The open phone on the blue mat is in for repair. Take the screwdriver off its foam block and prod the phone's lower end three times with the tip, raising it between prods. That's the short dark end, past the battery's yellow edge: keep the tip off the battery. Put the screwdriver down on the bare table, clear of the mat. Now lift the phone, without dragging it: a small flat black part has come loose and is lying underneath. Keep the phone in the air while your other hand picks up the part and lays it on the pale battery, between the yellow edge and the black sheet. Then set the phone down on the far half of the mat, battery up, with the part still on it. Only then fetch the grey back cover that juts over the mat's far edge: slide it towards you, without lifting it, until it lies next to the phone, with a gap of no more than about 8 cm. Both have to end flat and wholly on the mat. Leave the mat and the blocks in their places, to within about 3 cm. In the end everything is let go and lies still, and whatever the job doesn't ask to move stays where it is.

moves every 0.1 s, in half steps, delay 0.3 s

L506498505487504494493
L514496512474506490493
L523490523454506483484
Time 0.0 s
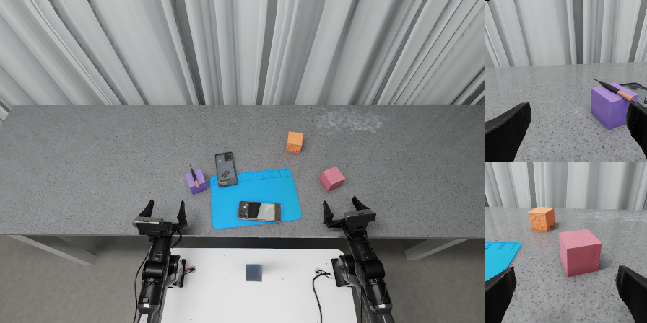C557 R581710346486516598599502514100 L433705344506505600600501494100

L529466531443506477487
L533458542439498479481
L533460550439492481486
L534466559443482490481
L530468566449472498486
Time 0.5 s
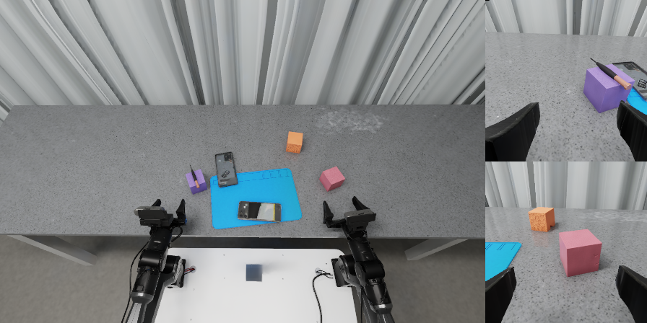C557 R581710346486516598599502514100 L436708347509534594599490494078

L530470575457464507480
L533472577463460512486
L538478578473456519482
L539482577480454523488
L521488564492462522492
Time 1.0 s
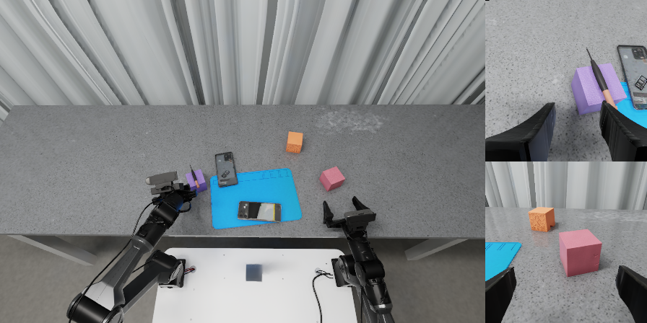C557 R581710346486516598599502514100 L444705359501570572598484514045

L502488549500472518500
L485478527504484514500
L477468511505490512500
L473462503506492511500
L473460500506492511500
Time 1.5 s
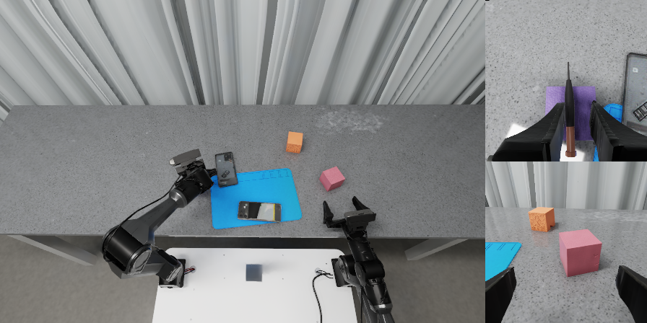C557 R581710346486516598599502514100 L454710372482579558593496536028

L473460500506492511500
L473460500506492511500
L474468499505494510500
L480478496505494507500
L488486495502496504500
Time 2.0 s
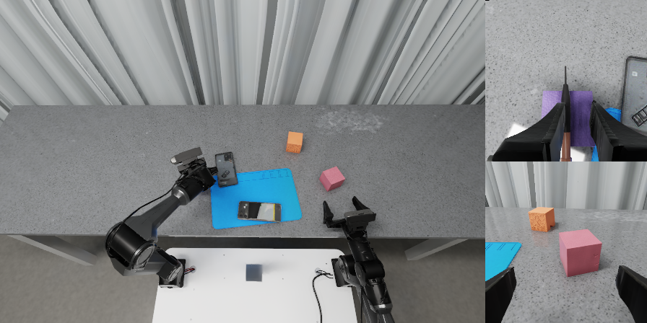C557 R581710346486516598599502514100 L454709374480579558593496537028

L493490496
L498496499
hold
hold
hold
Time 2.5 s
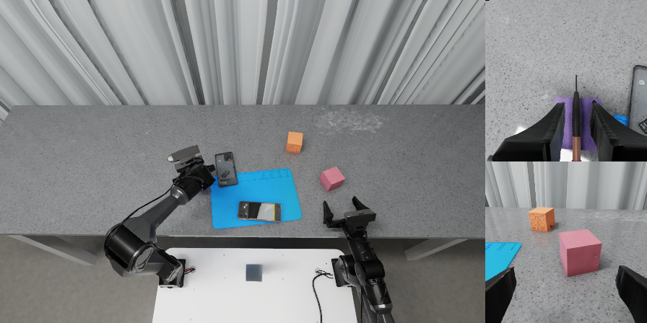C557 R581710346486516598599502514100 L451705374475577559592499539028

L500514500
L500526503
L500536503500502500500
L499542502
L499542502
L499542502
L500534503
L499526502
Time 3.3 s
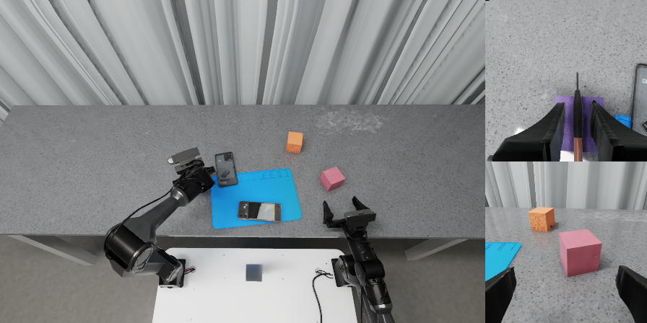C557 R581710346486516598599502514100 L451708373476576560592499539028

L499520502
L498518499
L498518499
L498518499
L498516499
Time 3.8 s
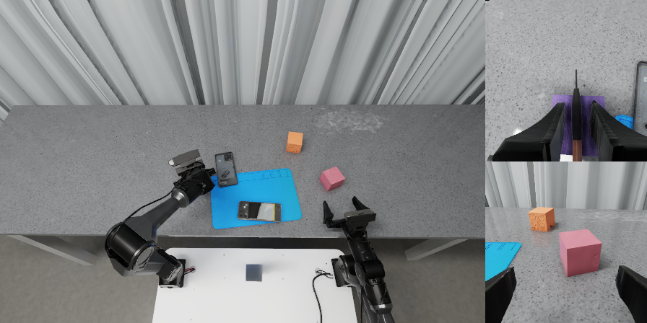C557 R581710346486516598599502514100 L451711374476576561592498539028

L498510499
L498504499
hold
hold
hold
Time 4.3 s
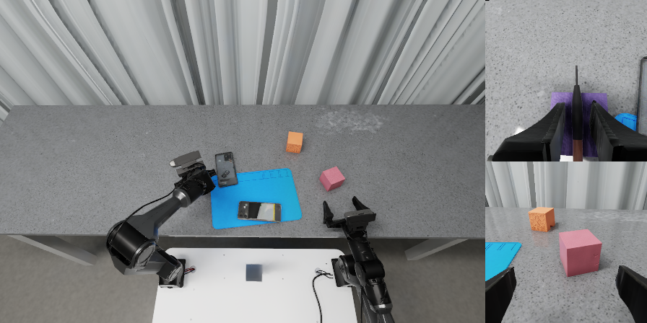C557 R581710346486516598599502514100 L451713374476577559592499538028

L500500500500500500472
L500500500500500500472
L500500500500500500487
L500500500500500500490
L500500500500500500490
L500500500500500500490
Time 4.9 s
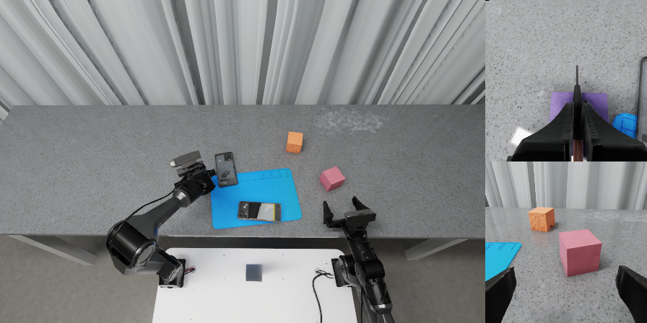C557 R581710346486516598599502514100 L451713374476577559592499538011

L500478500
L498456499
L529448485493524505490
L556448469486546507490
L579464455481564510490
L594478450479574508490
L600488447478578510490
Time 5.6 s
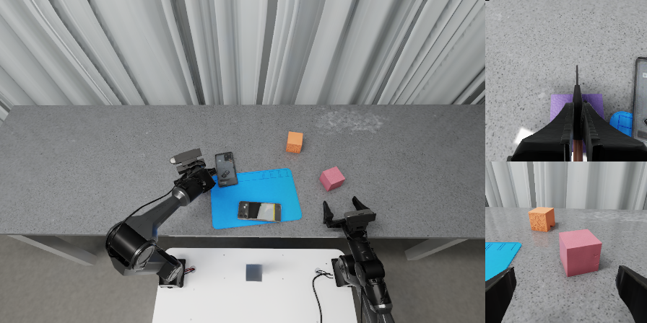C557 R581710346486516598599502514100 L453709373478578559595502532011

L603490446478580507490
L603488446478580507490
L604490445478580507490
L607492445478580507490
L608498443476580506490
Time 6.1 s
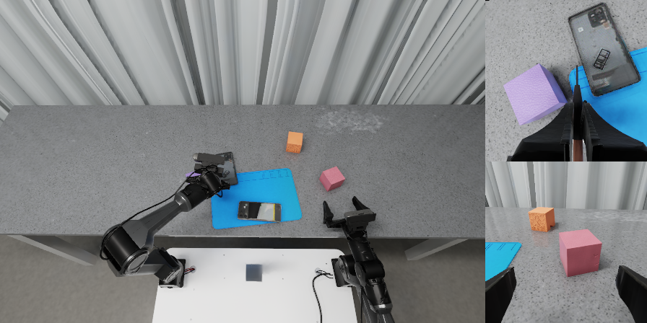C557 R581710346486516598599502514100 L470708363498587550597513481011

L611498443475580504490
L612496442475580504490
L623500432476578503490
L633504425476576500490
L629512422480554498490
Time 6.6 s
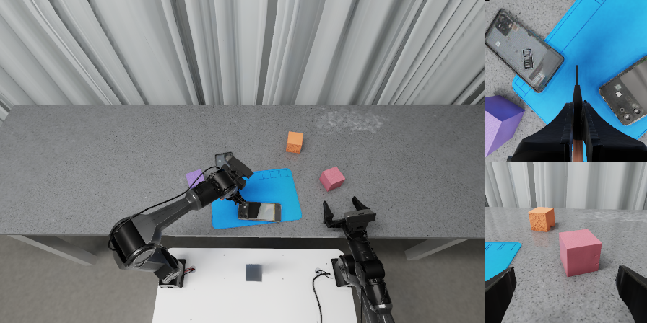C557 R581710346486516598599502514100 L489708353512595530571513431011

L623516424484534494490
L596512436488514492490
L575504448491504489490
L547492464492498488490
L531482474493498486490
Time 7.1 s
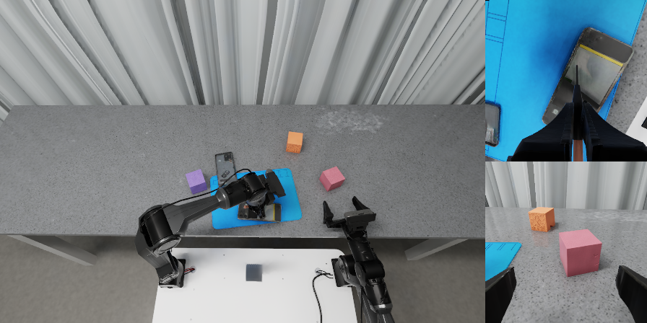C557 R581710346486516598599502514100 L511714342513598513535508407011

L523478480493498486490
L520476483496498486490
L520476483496498486490
L520476483493498486490
L518478486495498488490
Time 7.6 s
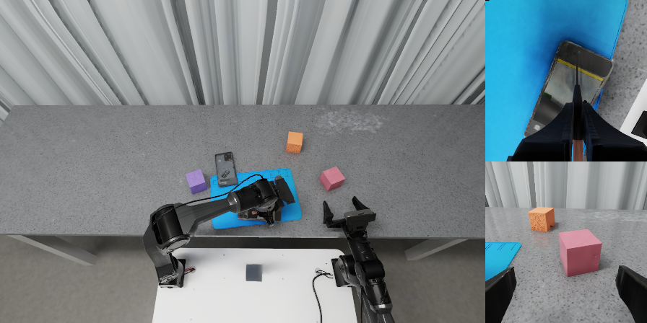C557 R581710346486516598599502514100 L516717339512599511534506406011

L512482489498500490490
L505488494500500494490
L503490497
L503494500
hold
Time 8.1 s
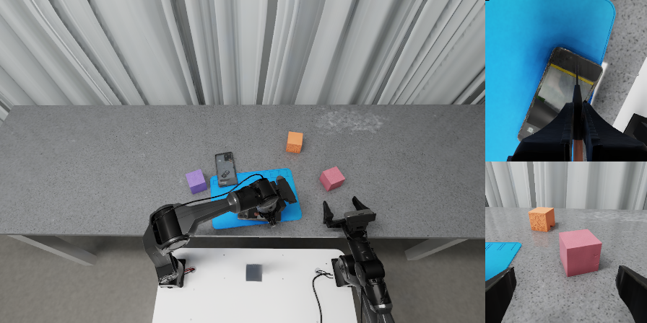C557 R581710346486516598599502514100 L518715337516598509535503406011

hold
hold
hold
L500518500
L499536502501498498490
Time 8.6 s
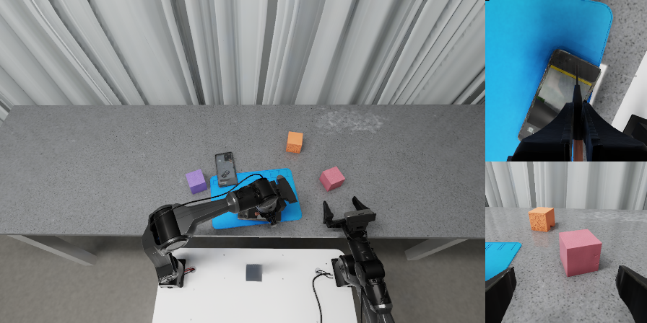C557 R581710346486516598599502514100 L519714337517598509535503406011

L494552500
L489560501
L489544501
L492526501
L492516501
L490516499498500506490
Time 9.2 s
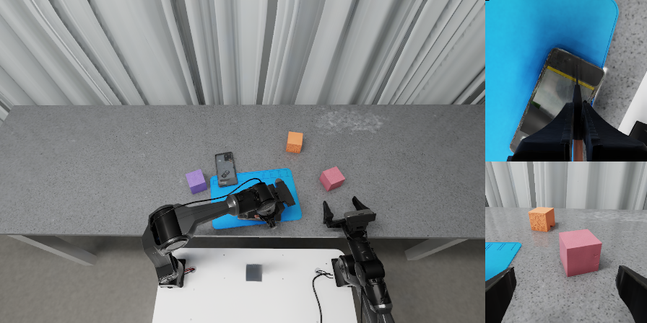C557 R581710346486516598599502514100 L519720337519598510536503407011

L491494498498500506490
L494470498498500506490
L494454498498500506490
L496444499
L497460500
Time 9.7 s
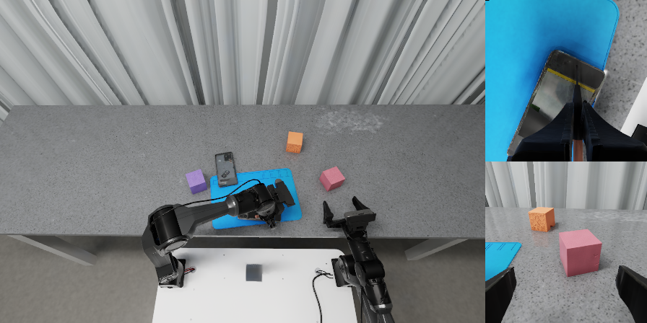C557 R581710346486516598599502514100 L519720337520597510536503407011

L497476500
L499508502
L502534501
L497550503
L495556503
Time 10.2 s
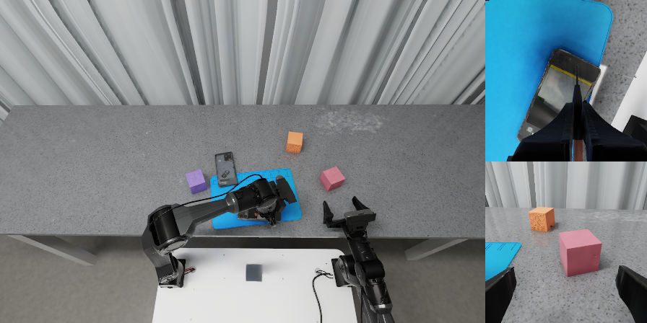C557 R581710346486516598599502514100 L519714337517598509536503407011

L497538503
L500520503
L496514502
L494514500
L497490500
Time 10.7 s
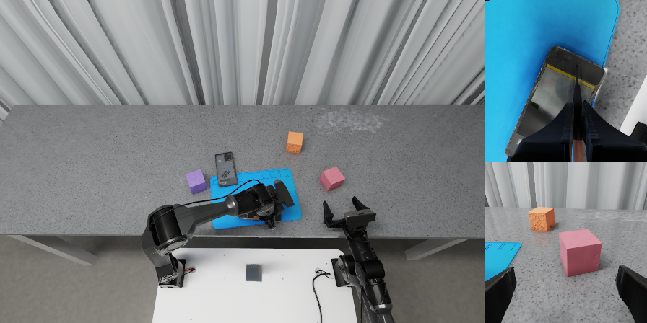C557 R581710346486516598599502514100 L518721337519598510536503407011

L501466498
L500450497
L498444499
L500460500
L500474500
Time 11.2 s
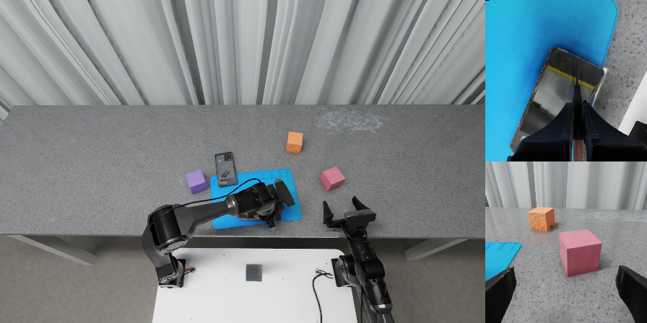C557 R581710346486516598599502514100 L519718337519598510536503407011

L502508501
L503534503
L500546503
L497548503
L499532504
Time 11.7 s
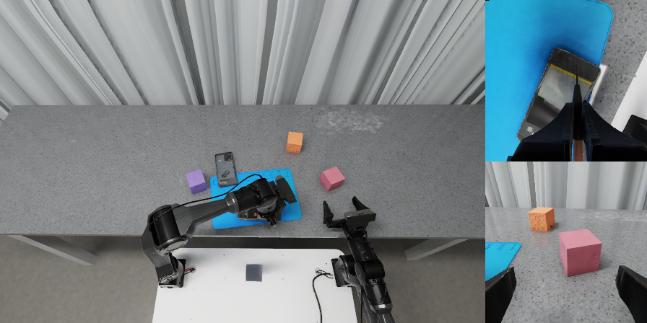C557 R581710346486516598599502514100 L518715337517598509536503407011

L502516504
L502508501
L499510502
L497508500
L497508500
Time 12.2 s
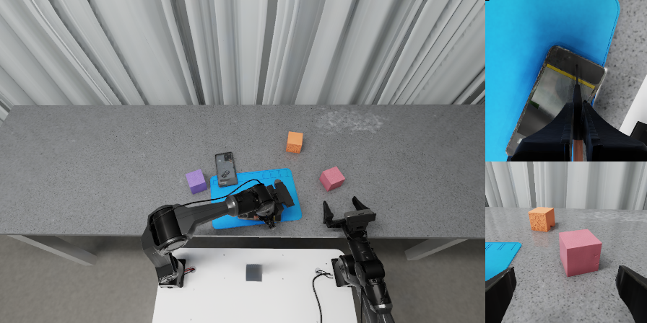C557 R581710346486516598599502514100 L518721337519598510536503407011

L498508499
L498506499
L498506499
L497506500
L497506500
L498504499
L498504499
L498504499
L498504499
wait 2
L498480499
L499458502
L496450544504498490490
L495444591508496478490
L498454636515494465490
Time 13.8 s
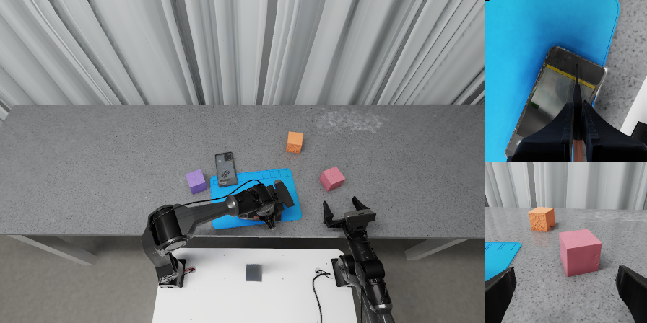C557 R581710346486516598599502514100 L518721337518598510535503406011

L506460660520494456490
L511466669524494452490
L511468669524494452490
L513464671525494453490
L513456673527492451490
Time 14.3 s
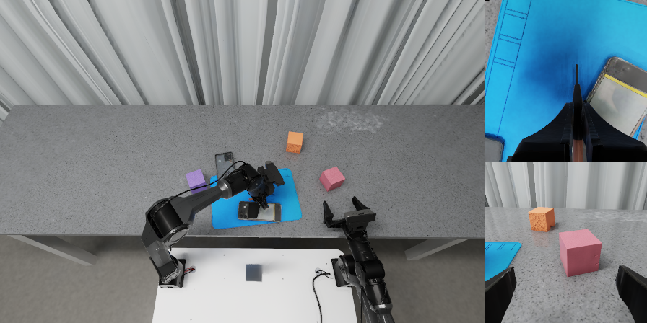C557 R581710346486516598599502514100 L514720357528595512539500408011

L512462665527492454490
L512470657527494460490
L512476622524496470490
L513476594521496479490
L511482557515496486490
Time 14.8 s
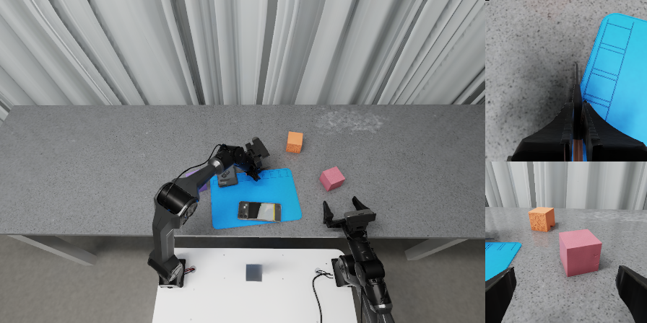C557 R581710346486516598599502514100 L513727388548586519543496410011

L509490535511496491490
L506490521507496492490
L505488515505496494490
L502488513502496494490
L502488513502496494490
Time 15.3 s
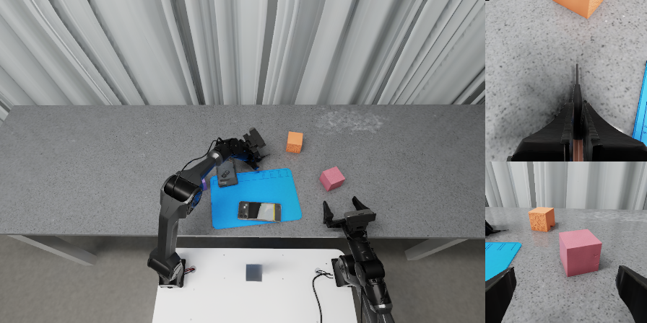C557 R581710346486516598599502514100 L514728402555579526543500410011

L502488510502496494490
L502488510502496494490
L502488510502496494490
L502488510502496494490
L502488510502496494514
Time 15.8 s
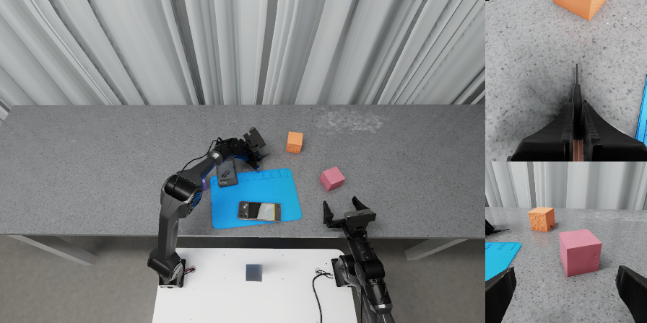C557 R581710346486516598599502514100 L514728402556579526542500409011

L502488510504496495505
L502486510502496494517
L501482508504496495512
L499482507504496495507
L499482507503496497500
L499460507503496497500
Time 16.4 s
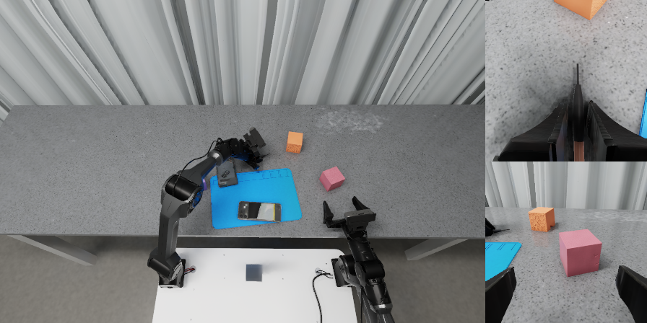C557 R581710346486516598599502514100 L515729402556579526543500409026

L499436504504496495500
L488424463503506497513
L476414421504518495513
L465416382507530492522
L465420363509538489516
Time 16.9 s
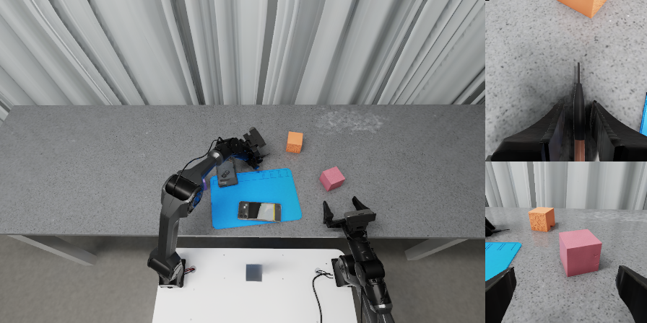C557 R581710346486516598599502514100 L514729402555580525543499410033

L468426355512540486523
L468436352511542488516
L467442349508542488523
L466448348505542488516
L481464361505538488519
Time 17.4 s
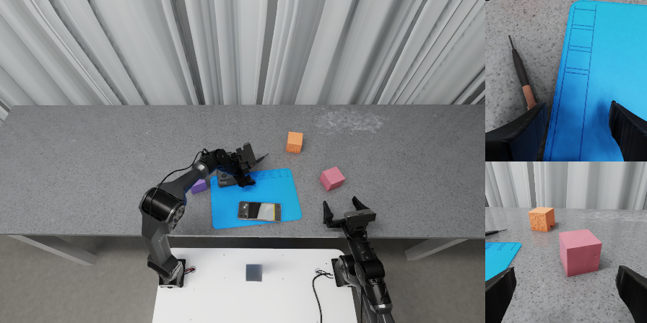C557 R581710346486516598599502514100 L504724376557581510521497402069

L494480373502534489512
L517496419502522489506
L537504455499512489500
L536496483499504489500
L527486497501498490500
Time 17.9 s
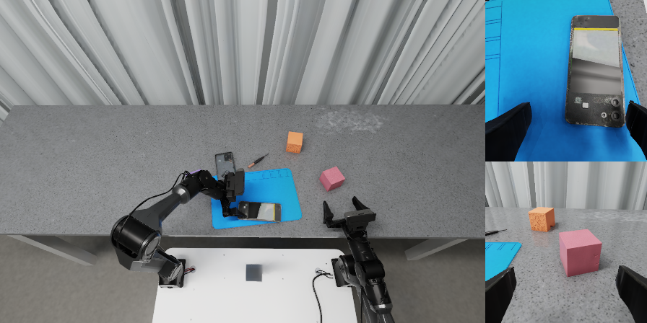C557 R581710346486516598599502514100 L497721348559581497495500400099

L520484499499498492500
L517484496497498492500
L517484496497500492500
L517484496497500492500
L514486496498500493500
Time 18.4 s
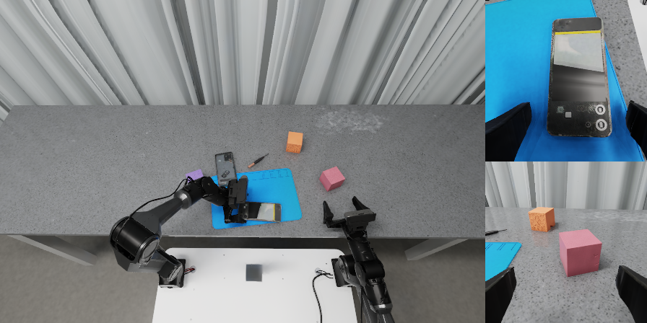C557 R581710346486516598599502514100 L499723345560580496491501400099

L510488498
L507490501
L504492501
L503494500
L501496498
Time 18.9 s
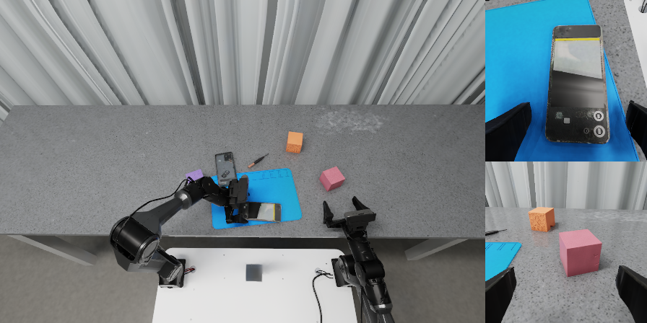C557 R581710346486516598599502514100 L501722344562578495493500400099

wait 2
L503510500
L504522501498502499500
L504530501
L502536501
L497538500
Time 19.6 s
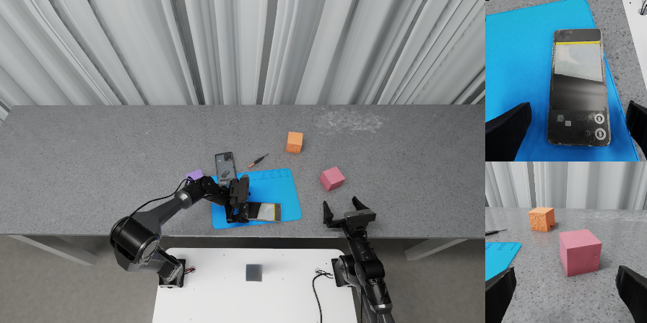C557 R581710346486516598599502514100 L502721344563577495491501400099

L496536499
L494528498
L494520495
L493516496
L493516496
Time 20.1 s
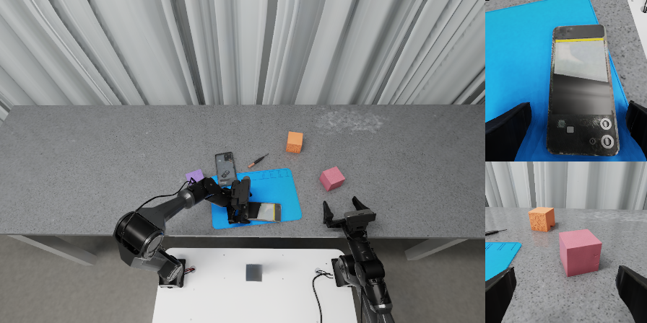C557 R581710346486516598599502514100 L503725345564577495491501400099

L493516496
L493516496
L494512498
L497506497
hold
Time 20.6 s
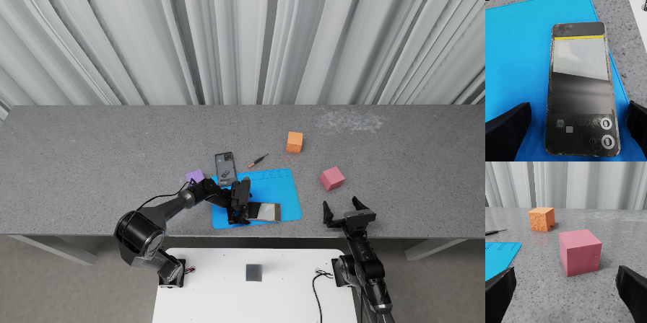C557 R581710346486516598599502514100 L503727345564577495491501400099

hold
hold
hold
L500500500498502499460
L500500500498502499460
L500500500498502499460
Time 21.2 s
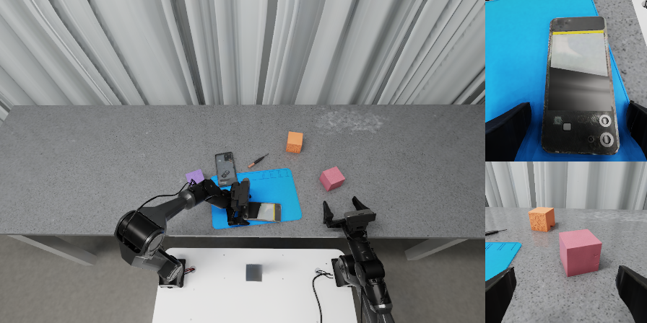C557 R581710346486516598599502514100 L502728344563577495491500400099

L500498500498500499460
L501498498498500499460
L500498500500500500460
R490498502491494492495 L500480500
R480496501482488487495 L500462497
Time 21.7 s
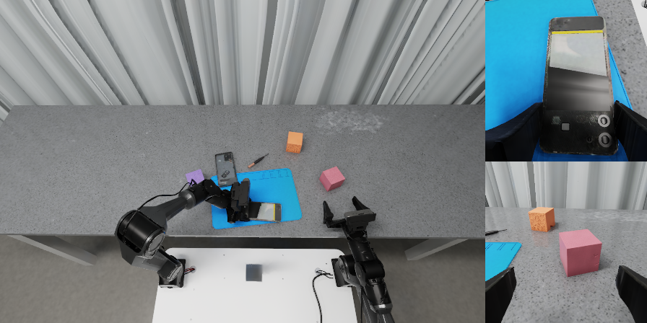C557 R581710346486516598599502514100 L502728344563577494491500400072

R459490504467474474487 L502448515501496498490
R442468505461464463489 L509436535504494498490
R425452509460452457484 L519444578505484497490
R416454511460444454488 L526458610505476497490
R409462510461438453483 L527474624505472497490
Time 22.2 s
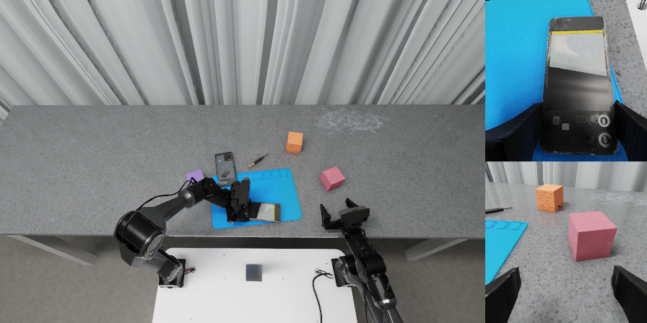C557 R577715346479534592597497523088 L502725344562578492491497400072

R401468507462434456488 L527480627505472497490
R391476500462428461485 L521480606507476498490
R386482493464426466489 L516476585508480497490
R384488486465422470485 L509472556510486495490
R381490478466420473489 L507468535511490496490
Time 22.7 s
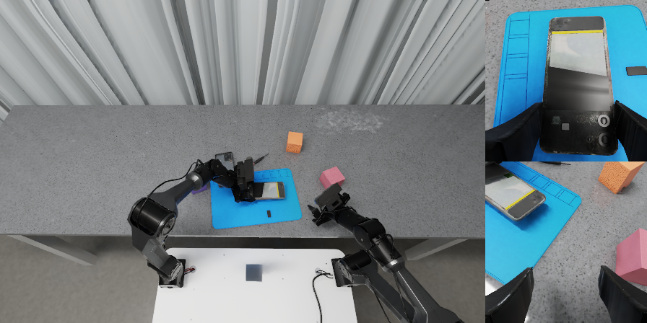C557 R560713347465570562576482563061 L507722363562578499504495400072

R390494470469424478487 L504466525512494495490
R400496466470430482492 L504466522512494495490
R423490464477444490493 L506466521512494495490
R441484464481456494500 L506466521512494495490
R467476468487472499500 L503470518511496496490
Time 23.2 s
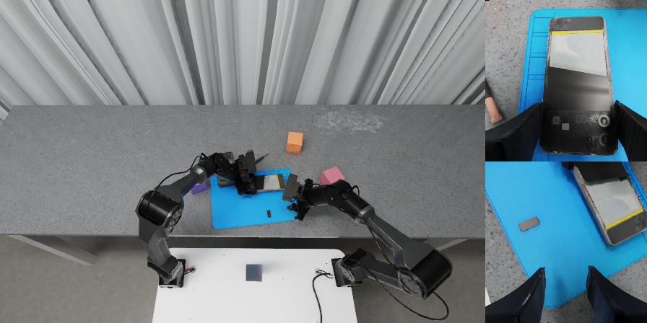C557 R538717346463590521530491595038 L508723369562579501509493401072

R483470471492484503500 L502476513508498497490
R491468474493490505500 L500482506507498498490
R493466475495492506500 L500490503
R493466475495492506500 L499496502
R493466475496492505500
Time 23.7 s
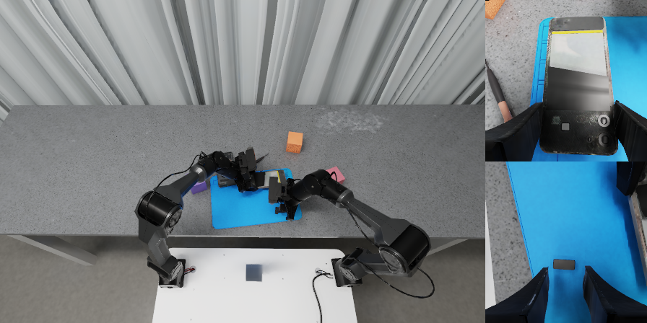C557 R529720344465594506510498599033 L508721372563578505511497401072

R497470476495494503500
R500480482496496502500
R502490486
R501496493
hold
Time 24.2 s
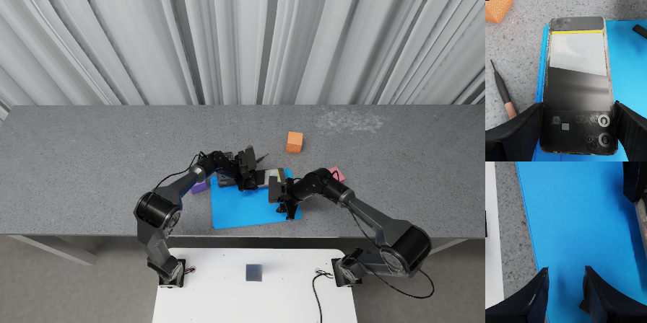C557 R528716343463593504508499600033 L508719372563577507512499401072

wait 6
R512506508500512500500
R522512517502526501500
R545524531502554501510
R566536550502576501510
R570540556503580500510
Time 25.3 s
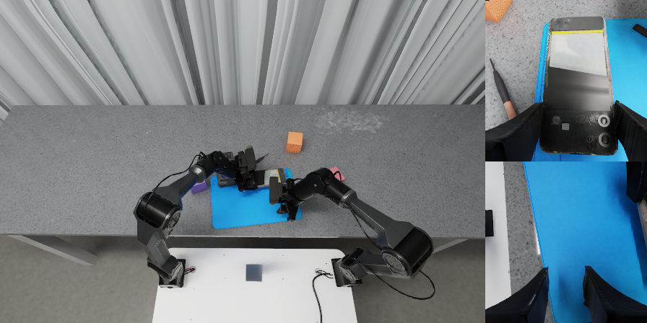C557 R529715341463593503509500600033 L508720372563577507512499401072

R566538555504574501505
R544540541506548500500
R526542531506528500500
R516530522507512498500
R513520519507506498500
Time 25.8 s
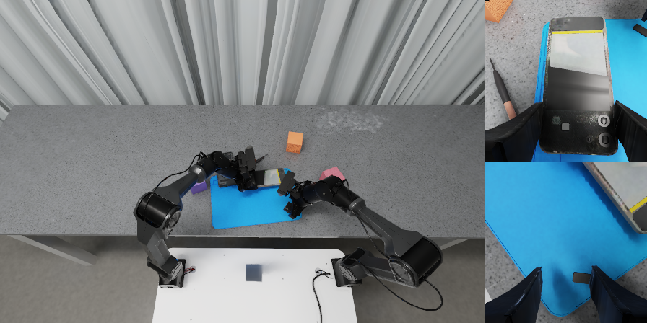C557 R539721347467593518552502586047 L508720372563577507512499401072

R511512518505504497500
R510510516505502497500
R510508516505502497500
R510508516505502497500
R508508512
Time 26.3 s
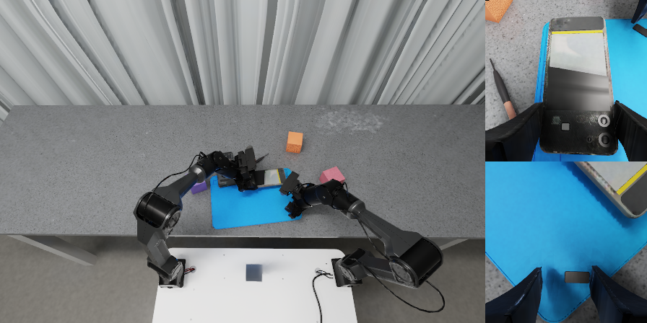C557 R541725349468592521558502581047 L508720372563577507512499401072

R505508507
R502506504
hold
hold
hold
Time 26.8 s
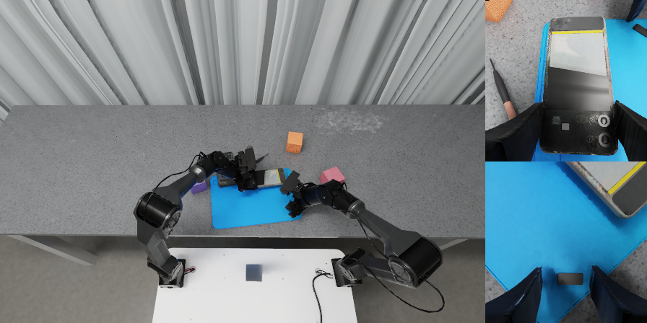C557 R542726350469592523559499581047 L508720372563577507512499401072

hold
R503504500
R503506500500502500500
R504510501
R504512501
R504512501498502499500
R504510501
R503506500
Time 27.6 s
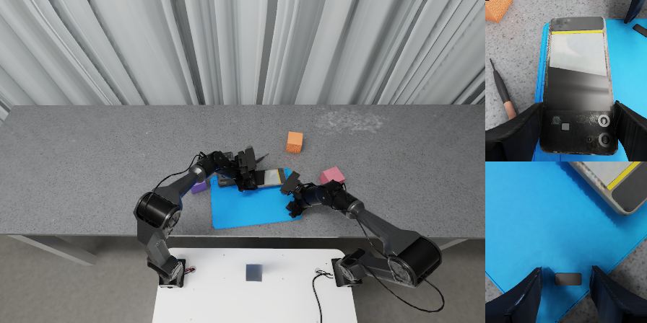C557 R542727351469592524559499581047 L508720372563577507512499401072

R503504500
R503504500
R503504500
R503504500
R503506500
R502504501
R502504501
R503504500500500500460
R502504501500500500460
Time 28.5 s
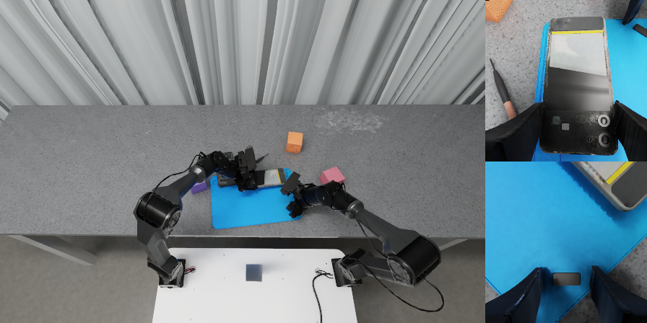C557 R543728351470592523560499580047 L508720372563577507512499401072

R502504501500500500468
R503502500501500498474
R503502500501500498474
R501502498498500499474
R501482498501494498490
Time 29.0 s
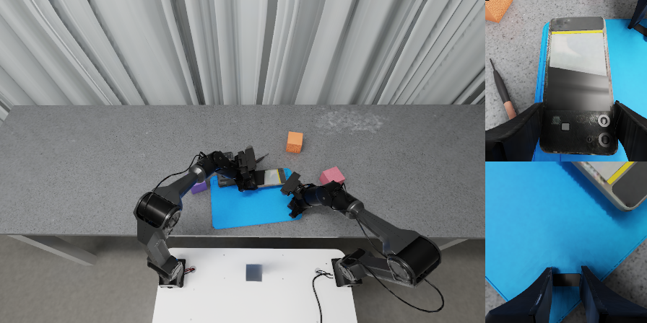C557 R543728351469592523560500580026 L508720372563577507512499401072

R501462498501490498490
R497422503500476500490
R489384504502464501490
R462398528500456503490
R441432549499454504490
R425466567496454505490
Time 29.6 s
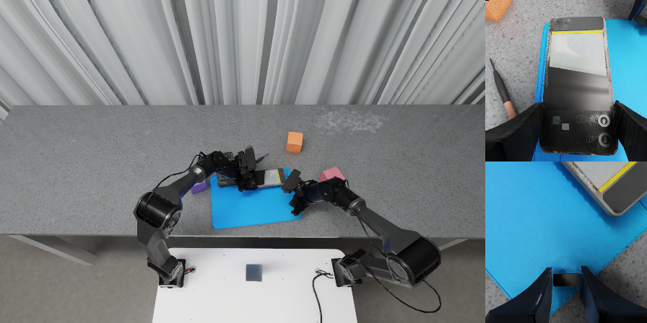C557 R544722352469593522554498584026 L508720372563577507512499401072

R418478575498456506490
R424478566499462507490
R430476553499466507490
R451482526499476507490
R465488504496484507490
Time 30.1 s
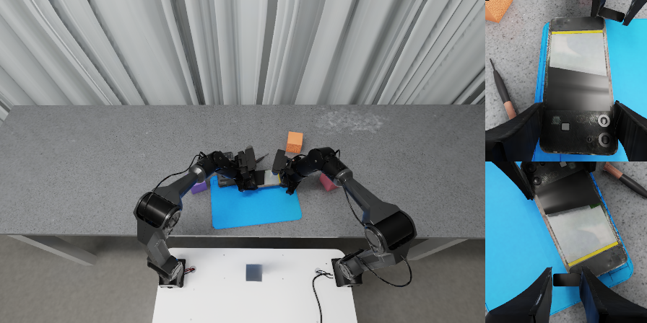C557 R532715368464593512527498596026 L508720372563577507512499401072

R476482487496490507490
R480472483498494509490
R485466481499496507490
R486464480499496507490
R486464480499496507490
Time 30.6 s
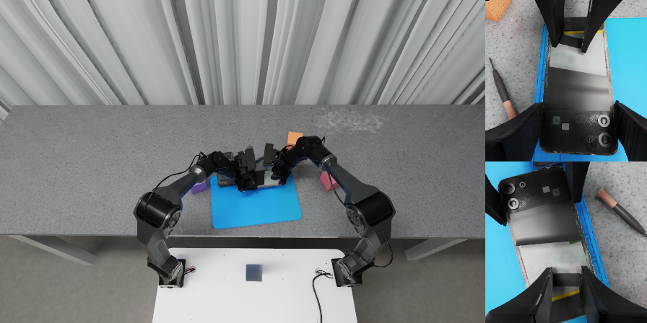C557 R526718376463593507516499599026 L508720372563578506512499401072

R486464480499496507490
R487468481499498507490
R489476485500498506490
R492484491
R497492495
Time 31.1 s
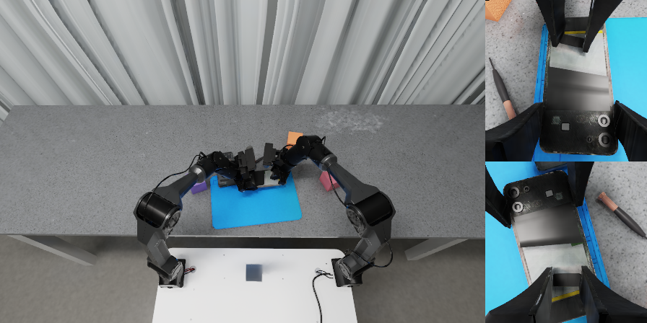C557 R526717375462592506515499599026 L508720372563578506512499401072

R498498499
R498500499
hold
hold
hold
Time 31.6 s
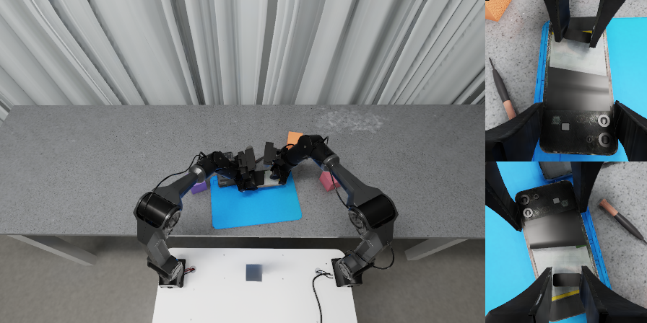C557 R525714374460591506515500599026 L508720372563578506512499401072

hold
R500504500
R497508500
R496512499
R496516499
R499516502500500500514
R500512503500500500514
R500508503500500500511
R500510503
R500510503
R500510503
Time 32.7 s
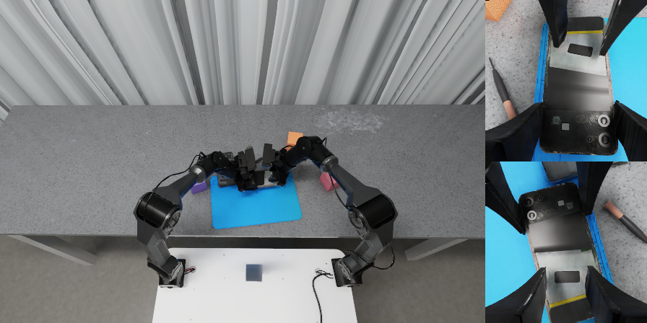C557 R524715373460591506514500599038 L508720372563578506512499401072

R506486502
R510464504
R555456498505506504506
R603458492506514508506
R626474478504520514514
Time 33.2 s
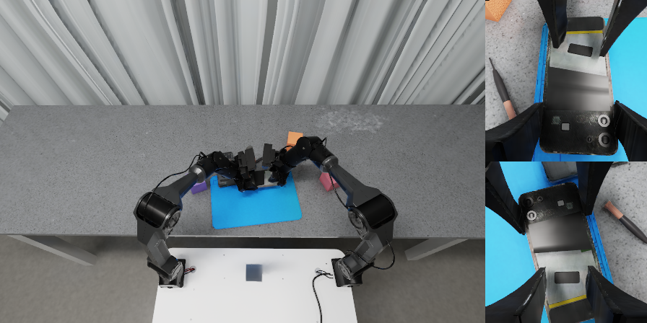C557 R524714373459591506514500599039 L508720372563578506512499401072

R621490465503522518512
R590500464498518517510
R563502473498514514505
R533502486498508509500 L503514500
R512504492496504505500 L504528501
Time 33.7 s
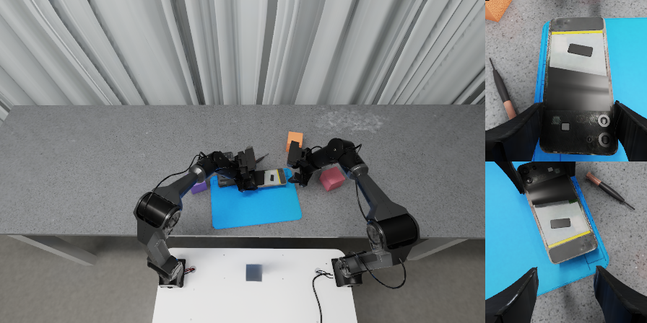C557 R543708370453587514525498597056 L508720372563578506512499401072

R502506494 L506538502499502502490
R501506496495500503500 L503550500
R500506497495500503500 L500554494496502505490
R500506497495500503500 L498552493496502505490
R498506496 L499540492
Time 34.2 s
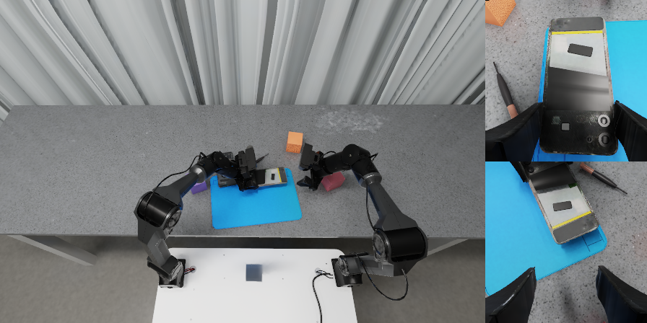C557 R549707368451585518530497595059 L509721373564576508512501401072

R498508496 L499530492
R500506497 L498524490495502503490
R501506498 L498522490495502503490
R500504500 L498524490495502503490
L496524489495502503490
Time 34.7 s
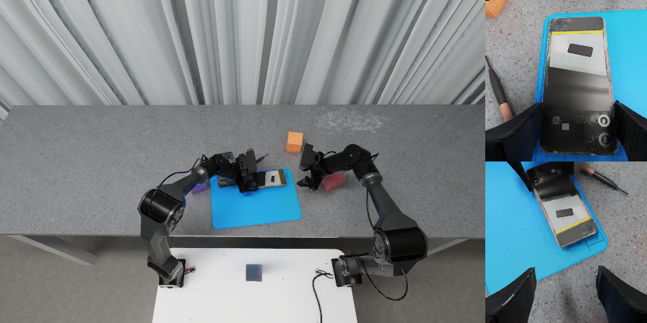C557 R549707368449585517530498595059 L509725374564577508511501401072

L498520490
L498512493
L500504497
hold
hold
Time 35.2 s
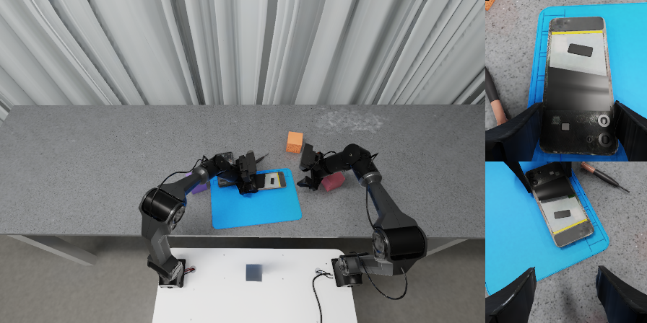C557 R549708368449585517530499595059 L509727373563577506511499401072

L500500500500500500518
L500500500500500500518
L500500500500500500515
hold
hold
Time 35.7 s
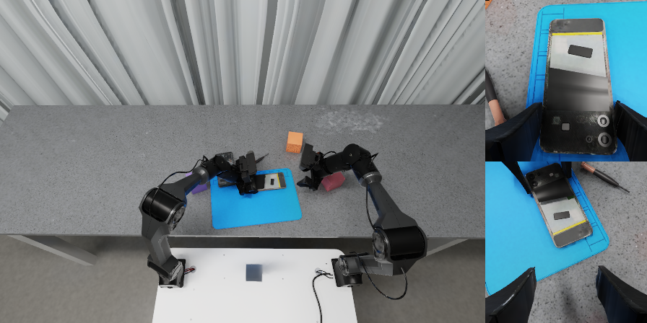C557 R549708368449585517530499595059 L509728373563577506511499401081

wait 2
L497480497
L494458498
L486442498493484505494
L477432501488468508494
L469452502478448513487
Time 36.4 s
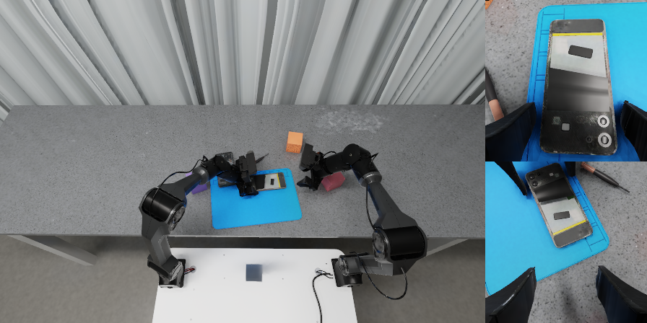C557 R549708368449585517530499595059 L509727373563577506511499401089

L465474504476436516490
L463490505473428519486
L462494510474424520490
L460492513474422520485
L458492514476420521489
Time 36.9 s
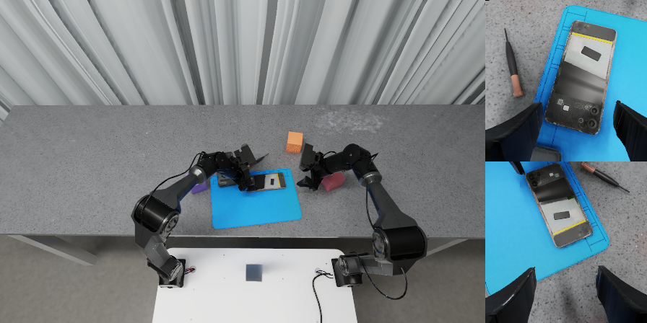C557 R549708368449585517530499595059 L504719372553584513539489409072

L453494514475414523483
L450498515472408526488
L444504515469404529482
L441506515469402529487
L436514516477408523485
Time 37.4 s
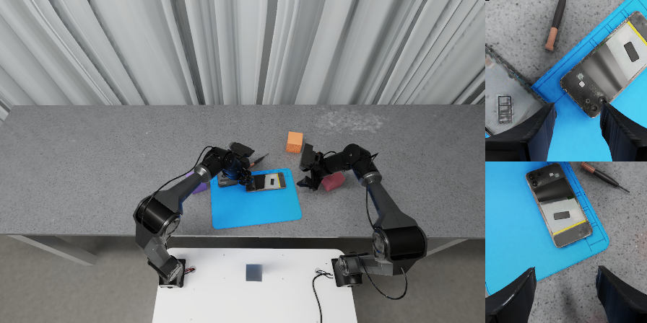C557 R549708368449585517530499595059 L497717372531593517583482447046

L429522517486414517490
L430532519491444516495
L433538521493470517500
L447534515494488519500
L460524510497494516500
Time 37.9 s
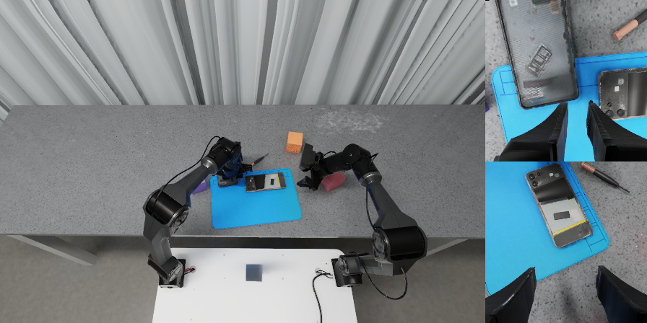C557 R549708368449585517530499595059 L489718372512599511599487508022

L469516508499496513500
L472512508499498513500
L472512508499498513500
L471512506499498513500
L476508506501498511500
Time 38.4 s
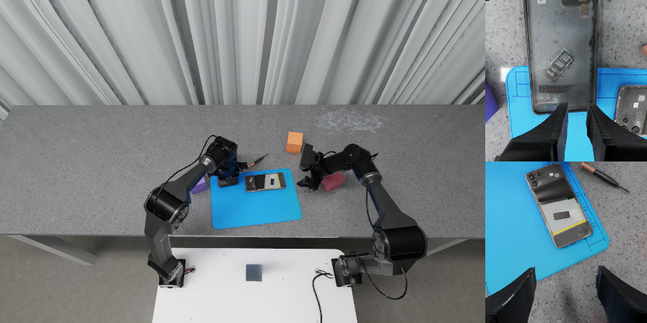C557 R549708368449585517530499595059 L486721374509599509598490516022

L485506502502498507500
L492504501
L496502499
hold
hold
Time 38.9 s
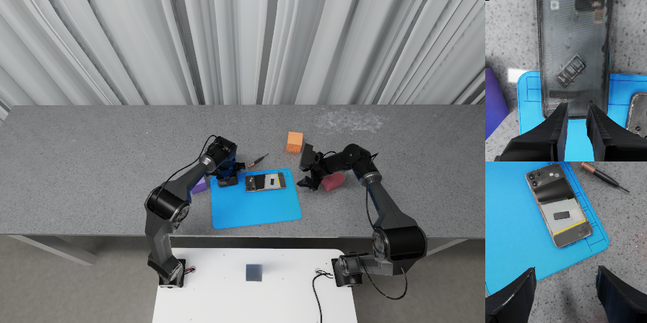C557 R549708368449585517530499595059 L482722375504599510598495517022

hold
L502512501496502502500
L503526500493502505500
L503534500492502506500
L503534500490502505500
L503520500495502503500
L503508500
L504500501
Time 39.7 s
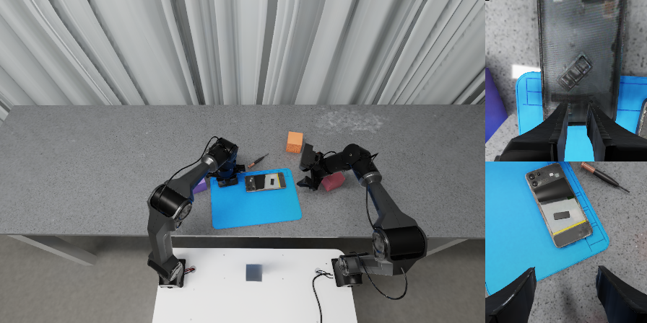C557 R549708368449585517530499595059 L482726374501600506598498517022

L504500501
L504500501
L504500501
hold
L502498491
L502494480
L502496464
L504496450
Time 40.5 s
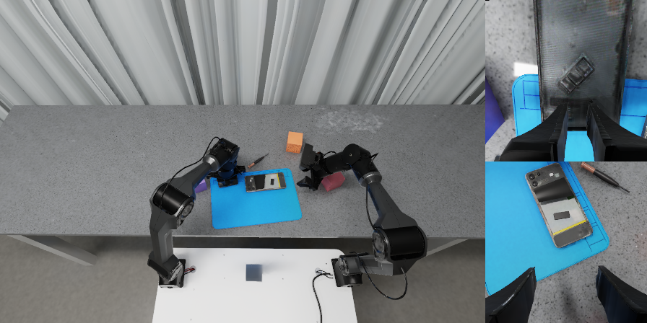C557 R549708368449585517530499595059 L482728374500600504598499517022

L506496439
L507498434501502498500
L508498433
L508498433
L508498433501502498500
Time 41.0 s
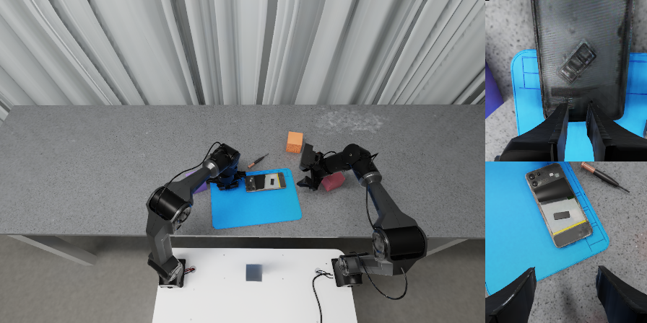C557 R549708368449585517530499595059 L482728367499600504599500516022

L506500433
L506500433498502499500
L506502433
L506504433500502500500
L506506433
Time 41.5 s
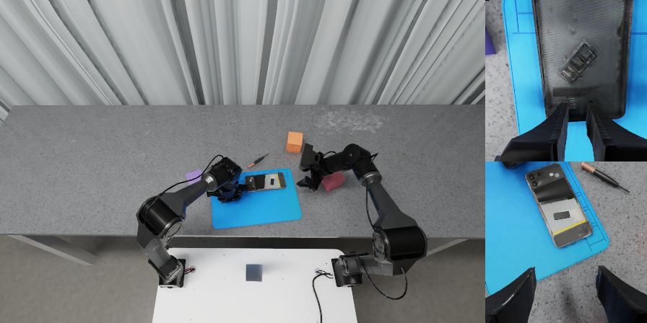C557 R549708368449585517530499595059 L484727354500600504599500514022

L505506443
L501506453498500499500
L499504470
L499506483
L499506489
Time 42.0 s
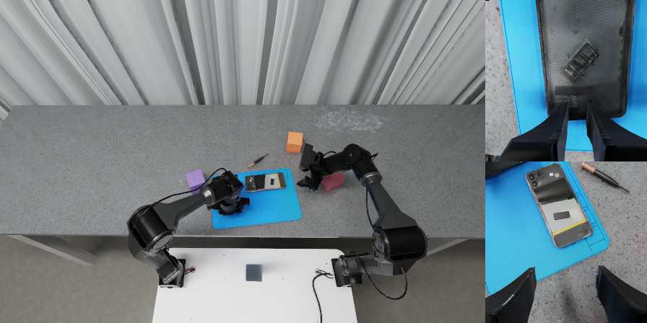C557 R549708368449585517530499595059 L485727342500600505599499512022

L499506492
L498490493
L498472493
L481446489510510501513
L465424485524520500513
L448424484537532500524
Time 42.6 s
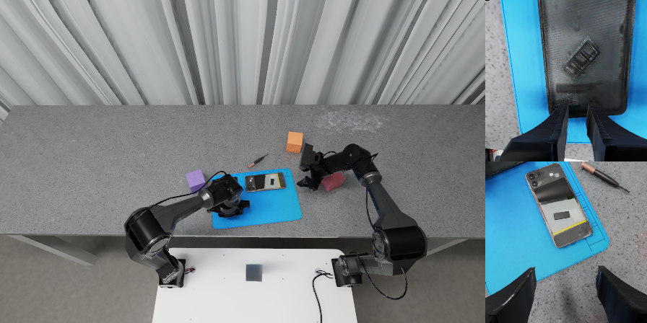C557 R549708368449585517530499595059 L485727340501600505599499512022

L436436482541536504519
L442460487534532506517
L456472493527526508509
L476488500517516507500
L488498505509510508500
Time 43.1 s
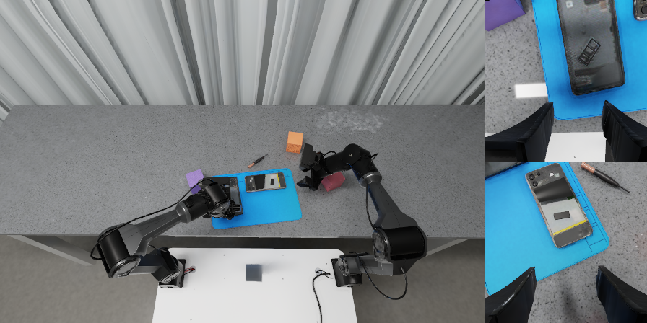C557 R549708368449585517530499595059 L477712336506597524600495496054

L496504507505504507500
L496506507502504507500
L496506507502504507500
L498506509503504505500
L499506507
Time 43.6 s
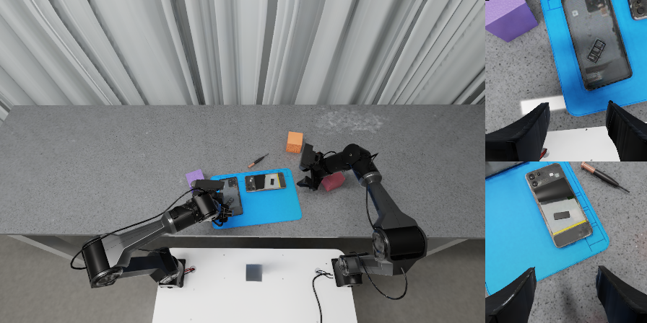C557 R549708368449585517530499595059 L473709335507595532599496488060

L500504506
L502504504
L503504503
L503504503
L503502503
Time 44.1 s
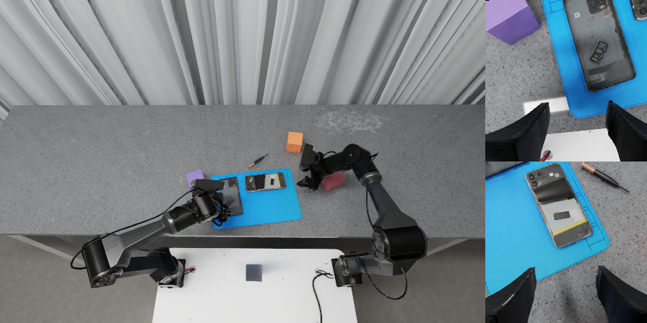C557 R549708368449585517530499595059 L472709335506594533599499486060

hold
hold
hold
hold
hold
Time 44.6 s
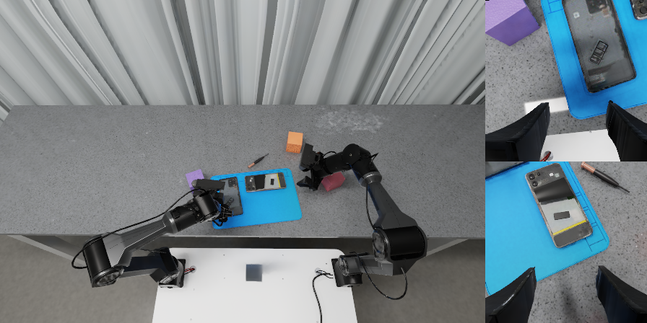C557 R549708368449585517530499595059 L473710336506594533599499486060

hold
hold
hold
hold
hold
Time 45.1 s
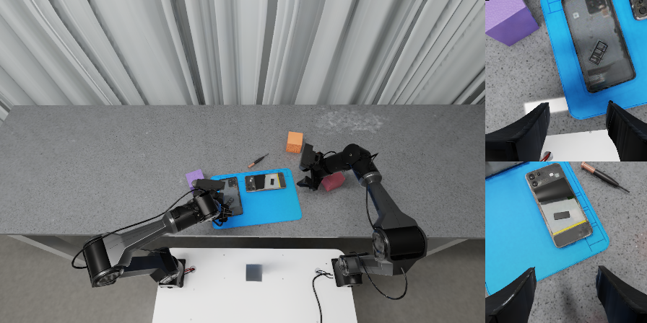C557 R549708368449585517530499595059 L473710336506594533599499486060

hold
hold
hold
hold
hold
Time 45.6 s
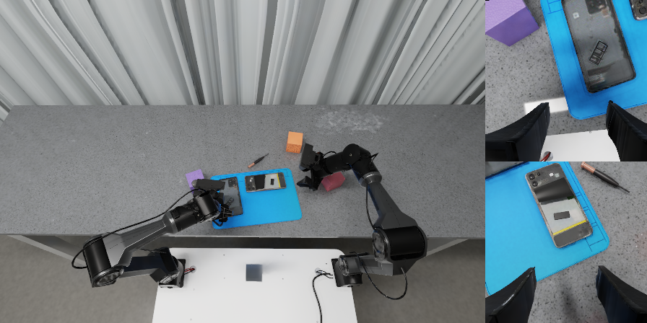C557 R549708368449585517530499595059 L473710336506594533599499486060

done
